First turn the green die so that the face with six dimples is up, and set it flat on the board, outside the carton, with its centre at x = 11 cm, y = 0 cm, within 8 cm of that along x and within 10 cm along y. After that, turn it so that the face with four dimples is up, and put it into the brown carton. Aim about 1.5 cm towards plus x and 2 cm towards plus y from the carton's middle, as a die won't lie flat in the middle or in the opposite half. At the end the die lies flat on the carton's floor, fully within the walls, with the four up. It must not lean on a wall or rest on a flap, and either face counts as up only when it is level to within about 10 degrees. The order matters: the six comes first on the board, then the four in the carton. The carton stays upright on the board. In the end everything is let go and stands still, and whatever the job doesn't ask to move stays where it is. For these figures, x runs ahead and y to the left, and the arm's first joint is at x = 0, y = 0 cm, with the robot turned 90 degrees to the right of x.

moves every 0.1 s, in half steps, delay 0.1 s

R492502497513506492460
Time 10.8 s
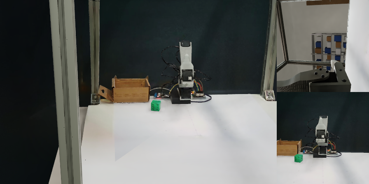C519 R533584527500486401498401514077

R484500496526510485460
R482490498520514484465
R482492498520514482481
R482496500520516482495
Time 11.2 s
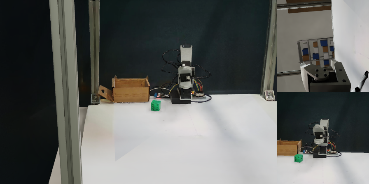C519 R530587526493510401488401491040

R482496502520518482500
R482498502521518480500
R482496502518520482500
R481500504521520480500
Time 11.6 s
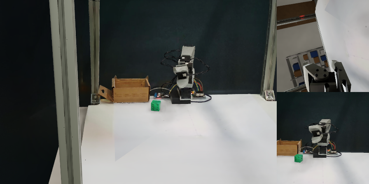C519 R526587526483529406473407476037

R481502506523522479500
R481504506521522480500
R481504506519522480500
R483506508521522478500
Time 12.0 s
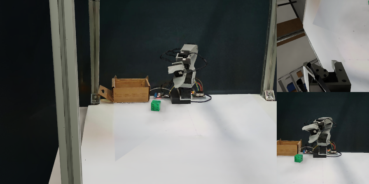C519 R522589528474551418452420465037

R483506510519522480500
R484506512519524480500
R484508512519524478500
R484508512517526480500
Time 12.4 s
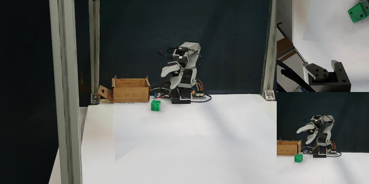C519 R518591530471567432434434463037

R486508514517526478500
R488510517517526478500
R488512517515526480500
R490512517515526480500
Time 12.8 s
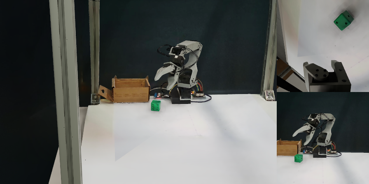C519 R516593533471579446420449469037

R490512517517528478500
R490512515517528478500
R492512515515526480500
R494512517515526480500
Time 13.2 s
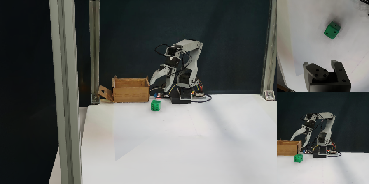C519 R514597538477591465406469482037

R494514517515528478500
R496514516515528478500
R496516516515528478500
R496514514515524480500
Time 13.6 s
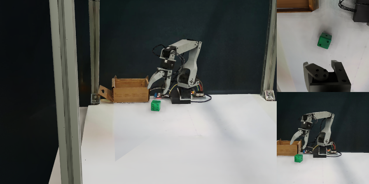C519 R513600541487597481401487500037

R499512512512520483500
R499510510510518487500
R501510508510516487500
R499510508509516489500
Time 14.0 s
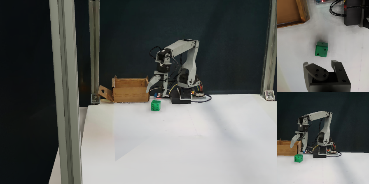C519 R513603544497599490401499512037

R499510508507514489500
R501510508507512489500
R500504504505508495500
hold
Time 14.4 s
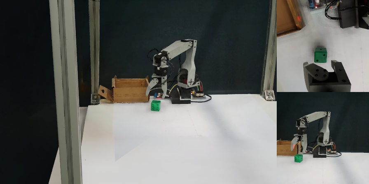C519 R513605545504600496402505519037

hold
hold
hold
R500510500
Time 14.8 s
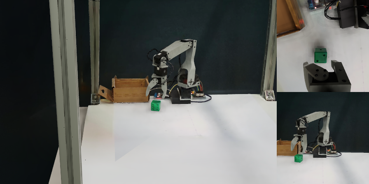C519 R513605545504600496402505520037

R500520500500502500500
R502520500
R502518502500504498500
R502512502
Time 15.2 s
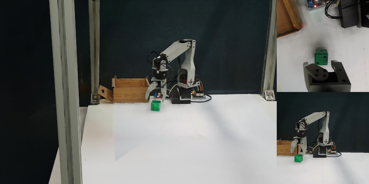C519 R513608545503600495402504521037

R502510502
R500512500
R502516500
R502514500
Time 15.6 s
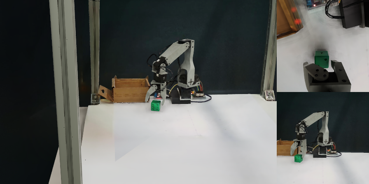C519 R513610545503600495403504522037

R502508502
hold
hold
hold
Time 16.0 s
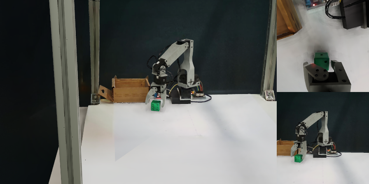C519 R513611545504600495403505522037

R500502500500500500473
R500500500500500500473
R500500500500500500478
R500500500500500500487
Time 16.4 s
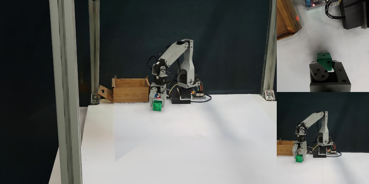C519 R513611545504600495403505522023

R500500500500500500487
R500500500500500500487
R499480494495500507490
R496462487490502513490
R493462479481502524490
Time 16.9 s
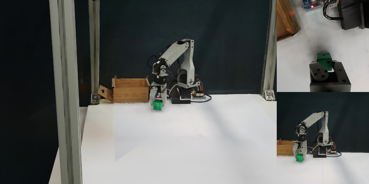C519 R513610545503600495403504524023

R490468470472502531490
R494478471471502527490
R496482471469500524490
R498486469469500522490
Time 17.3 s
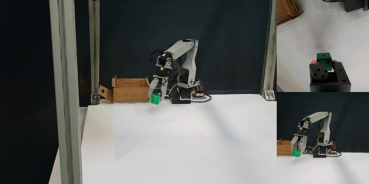C519 R511604538482595474404489528023

R500488470467500520490
R501490472468500518490
R503492472466500516490
R505494474464498514490
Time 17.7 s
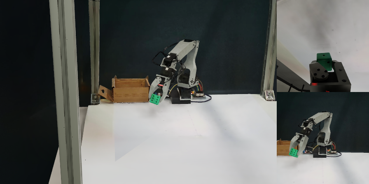C519 R511602533470584455407484532023

R507496477464498514490
R509498477465496510490
R509498477465496508490
R511502477467496506490
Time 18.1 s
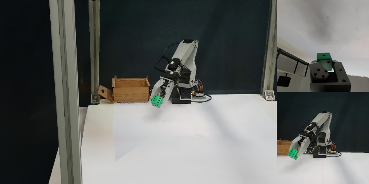C519 R512601527462561431408484537023

R513506479469494504490
R512508481467494504490
R514510484468494502490
R514516484470494498490
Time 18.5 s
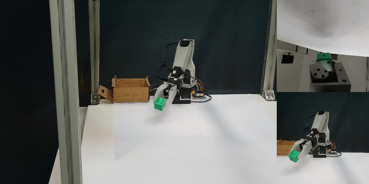C519 R514602522462539416408490537023

R514518482468492498490
R514524488478492497490
R509524493488496497490
R507518493490496499490
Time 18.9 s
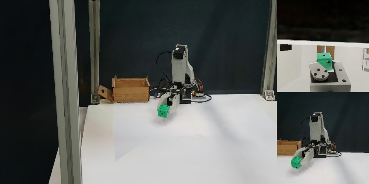C519 R516606520465524409406497535023

R507514495490496499490
R505508495492498499490
R503510494
R501510494494498501490
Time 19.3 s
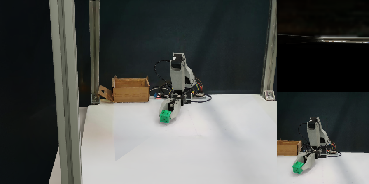C519 R517609520467521408406499534023

R503512494
R502508496
R502504498
hold
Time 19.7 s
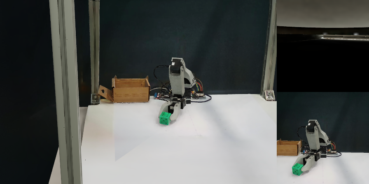C519 R517610519466516407406499534023

R502504498
R502504498
R502504498
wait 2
R502502500502498500514
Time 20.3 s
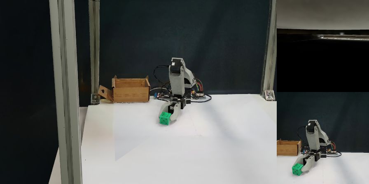C519 R517610519467516407406499534023

R502502500502500500514
R502500500502500500512
R498496500498500502506
R498496500
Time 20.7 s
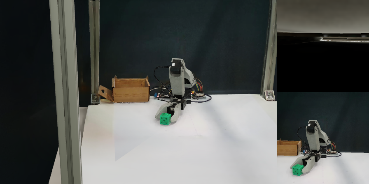C519 R517611519468518407406499533035

hold
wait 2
R504484499511496495500
R508470497523492491500
R506468499526492499500
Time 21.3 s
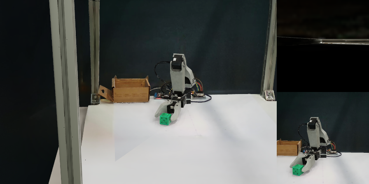C519 R518608518471528409405499530036

R502476502531492508500
R502482500531488514500
R500484498524486515500
R500486496524486517500
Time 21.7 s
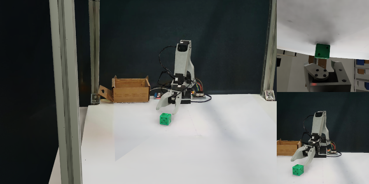C519 R518606519475549416403490523036

R500488498524484517500
R498488498524484517500
R498490498524482515500
R500490498524480515500
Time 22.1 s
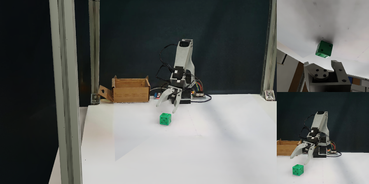C519 R518604519479565427404474504036

R500490498524480515500
R499490496522478515500
R498490498522478515500
R500494500523478511500
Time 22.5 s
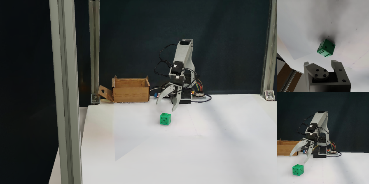C519 R518603520483576437407466485036

R500496498523476511500
R500496498523476509500
R500498500525476507500
R500500500525474507500
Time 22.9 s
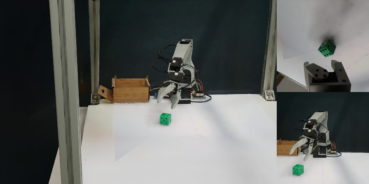C519 R518602520487585449415464462036

R498500500523474507500
R500502500524474505500
R500502500524474503500
R500502500524472503500
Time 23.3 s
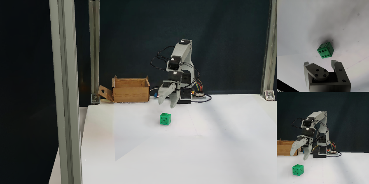C519 R519602520493594465428471437036

R498502500522472503500
R498504500522472501500
R500506500522472499500
R500506500523472497500
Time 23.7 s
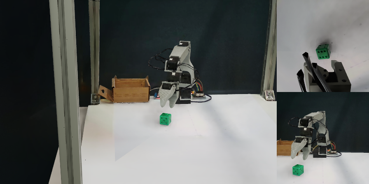C519 R519603520499598481445483418036

R498506502521472497500
R498508502519472494500
R498510502521472493500
R498506500511486495500
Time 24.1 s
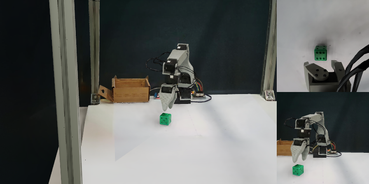C519 R519604520504600495462497407036

hold
hold
hold
R496510500500506500500
R496518498500508500500
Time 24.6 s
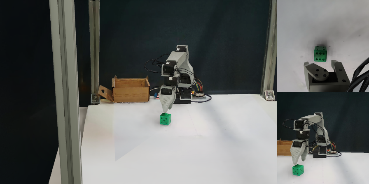C519 R519605520505600498466500406036

R498520498502508498500
R498520500504510499500
R498512500502506498500
R500512502
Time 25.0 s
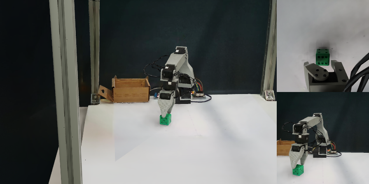C519 R518608520505600498462500407036

R500516502
R501518504
R502514502
R500508502
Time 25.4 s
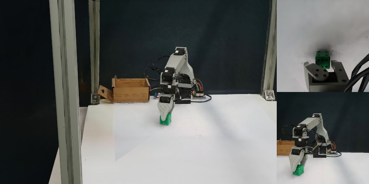C519 R518611520506600498462500408036

hold
hold
hold
hold
R500502500500502500473
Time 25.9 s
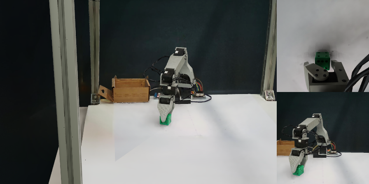C519 R518611520506600498461500408036

R502500500500502500473
R502500500500502500479
R500500500500500500487
R500500500500500500487
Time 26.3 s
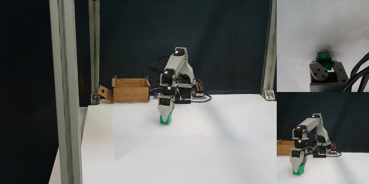C519 R518611520506600498461500408024

R502500500500500500487
R500492500
R500482500
R500484500502542500490
R500492498502584500490
R499492496500592502490
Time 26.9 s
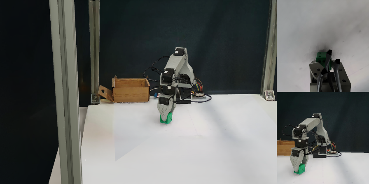C519 R518611521507600501431506428024

R499492494500590500490
R501494494502588500490
R500496496502588500490
R500496496502590500490
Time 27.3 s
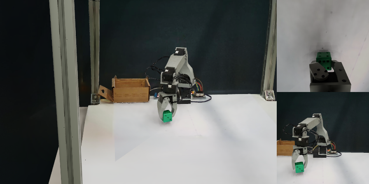C519 R518610521506600499400506493024

R500496496504588499490
R500504496502546500490
R500510496498506500490
R502510498
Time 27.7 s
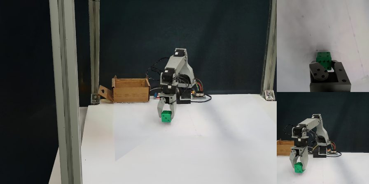C519 R518610521506600499405506532024

R502506498
hold
hold
hold
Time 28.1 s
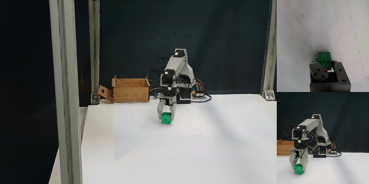C519 R518611520506600498405506532024

hold
R500500498498500500514
R500500498500500500514
R500500500500500500512
R500500500500500500506
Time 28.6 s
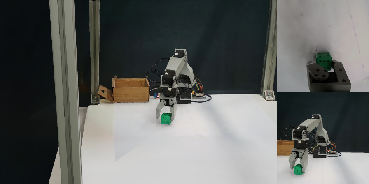C519 R518611520506600498405506531033

hold
hold
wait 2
R504498499485498506500
R506498497469498510500
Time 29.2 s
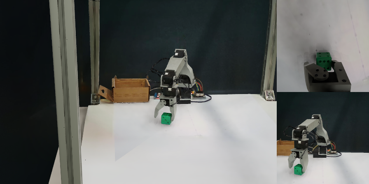C519 R518612520504600494405506531036

R506496501466498512500
R504498500466500512500
R502498500464502512500
R500498504466502512500
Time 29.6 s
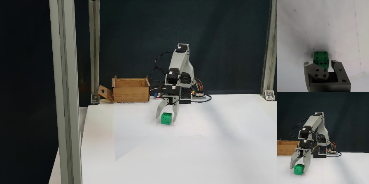C519 R519612519495594467404505529036

R500498504466500512500
R500498504466500512500
R500498502466502512500
R500500504466502512500
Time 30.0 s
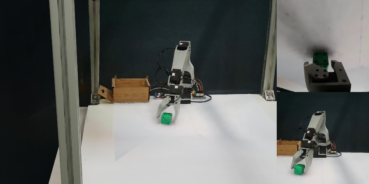C519 R519611519486581443404504529036

R500500504466500512500
R500500504466502512500
R500500504466502512500
R499504506470500512500
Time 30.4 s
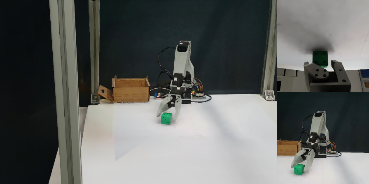C519 R519610518479558422404503529036

R499504506472500513500
R499504506470502510500
R499506506470502512500
R499506506472502513500
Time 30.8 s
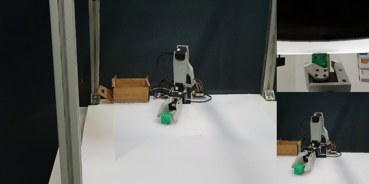C519 R519610518474533409404503529036

R499504506487502506500
R500504504
hold
hold
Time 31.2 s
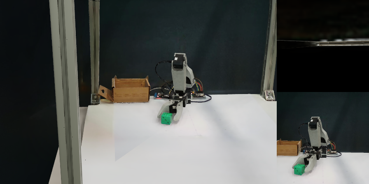C519 R519610519473527408404502529036

hold
R498500502500502502473
R498500502500500502473
R500502502502500502479
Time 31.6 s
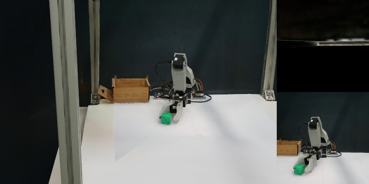C519 R519610519472526408404502529028

R500500500502500500488
R500500500502500500488
R500500500500500500488
R494480503504504499490
R485458506508508497490
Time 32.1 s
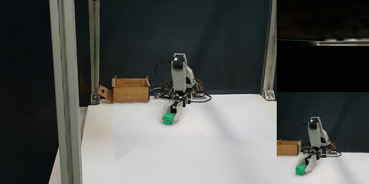C519 R519610520472531409405501530023

R476452511513516496490
R468458514519522492490
R466462516517524490490
R466466516515524490490
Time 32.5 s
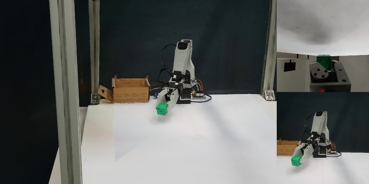C519 R514604523464549421409501542023

R468472518515524490490
R468474518515524490490
R469476522516526488490
R471476525514526486490
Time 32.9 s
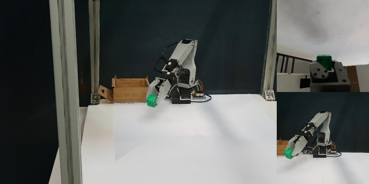C519 R507600529457568441420502561023

R472478527514526486490
R474480527514526486490
R478484530514526484490
R480486532514526482490
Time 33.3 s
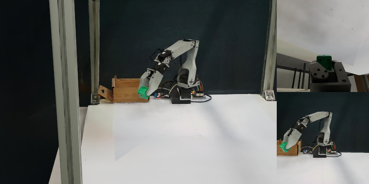C519 R502597535456579457432503573023

R482490534515526480490
R484490532513526479490
R486490534511528479490
R486490534509528479490
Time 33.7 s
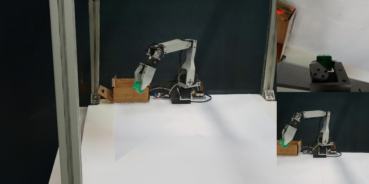C519 R499596544466591477451504587023

R490494535509528479490
R491496537507528479490
R495496538507530477490
R495496540505530478490
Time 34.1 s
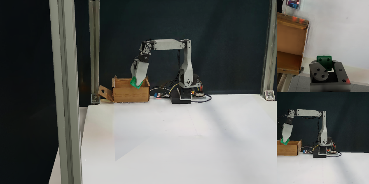C519 R498596552480598490471504596023

R497500540504530480490
R501500538503532478490
R500498520501518488490
R500500518501514492490
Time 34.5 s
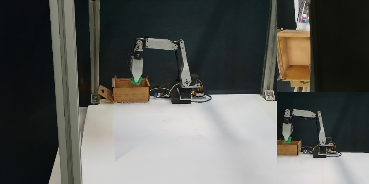C519 R498596559493600494489505599023

R505502525499520488490
R503500523499520488490
R500498514501512494490
R501500510500508496490
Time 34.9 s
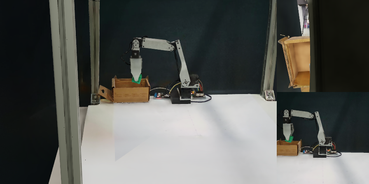C519 R498597563501600495501505600023

R502500512499510494490
R502500512499512494490
R502500512499512494490
R504500513499512492490
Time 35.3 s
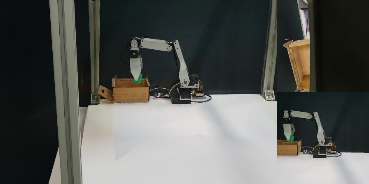C519 R499597566506600494510505599023

R503500510499508496490
R500498504
hold
hold
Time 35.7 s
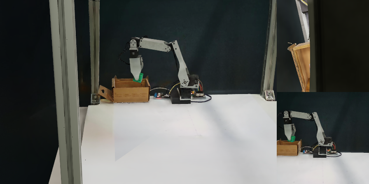C519 R500597568508599494514505599023

hold
hold
hold
hold
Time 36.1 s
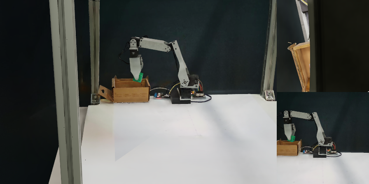C519 R500597568508600494514505599023

R500518500499500492490
R502534498498502484490
R502540498496502483490
R502536500498500486490
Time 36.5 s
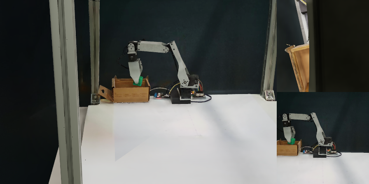C519 R500601568514599493514505599023

R504528500498502488490
R502514500
R502512500
R500516500500500498490
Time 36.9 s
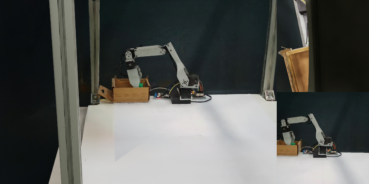C519 R500606567520598492515506599023

R502518500
R502516500498502498490
R502516500
R502516500
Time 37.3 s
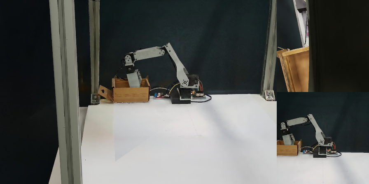C519 R500609567522597491515506599023

R502510500
R502504502
hold
hold
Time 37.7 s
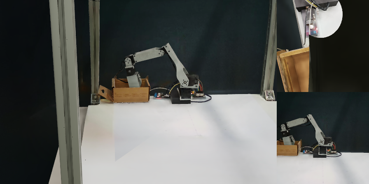C519 R500610567522597491515506599023

hold
R500502500500500500514
R500502500500500498509
R500502500500500500506
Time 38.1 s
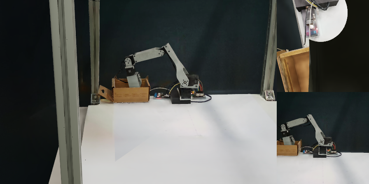C519 R500611567523597491515506599030

hold
hold
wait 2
R500478498
R500456498
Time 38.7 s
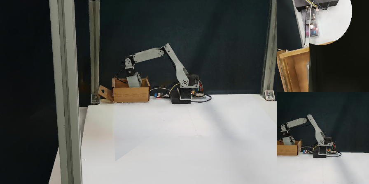C519 R501610567526596490515506599031

R494440499504498519500
R492434499508500535500
R494442499508500535500
R496454500506500531500
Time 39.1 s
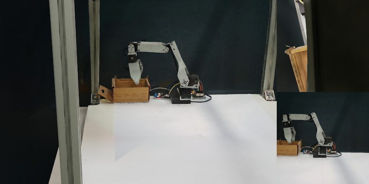C519 R500598568508599494516505599031

R498474498504500517500
R500490498
hold
hold
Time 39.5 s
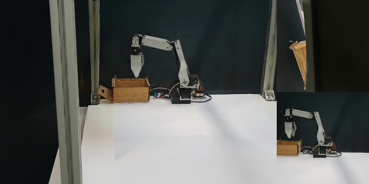C519 R500595568501600495516505599031

hold
hold
hold
hold
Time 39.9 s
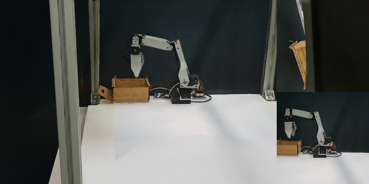C519 R500595568501600495515505599031

hold
hold
hold
hold
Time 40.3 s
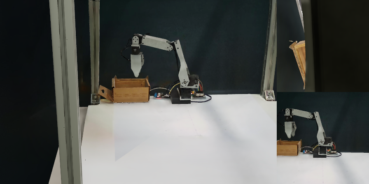C519 R500595568501600495515505599031

hold
hold
hold
hold
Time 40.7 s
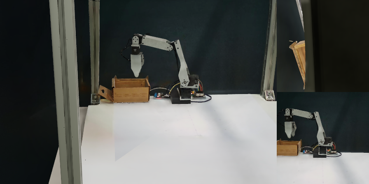C519 R500595568501600495515505599031

hold
hold
hold
hold
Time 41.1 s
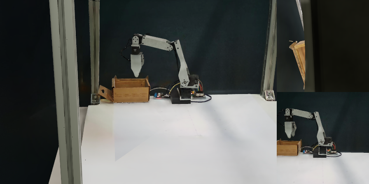C519 R500595568501600495515505599031

done
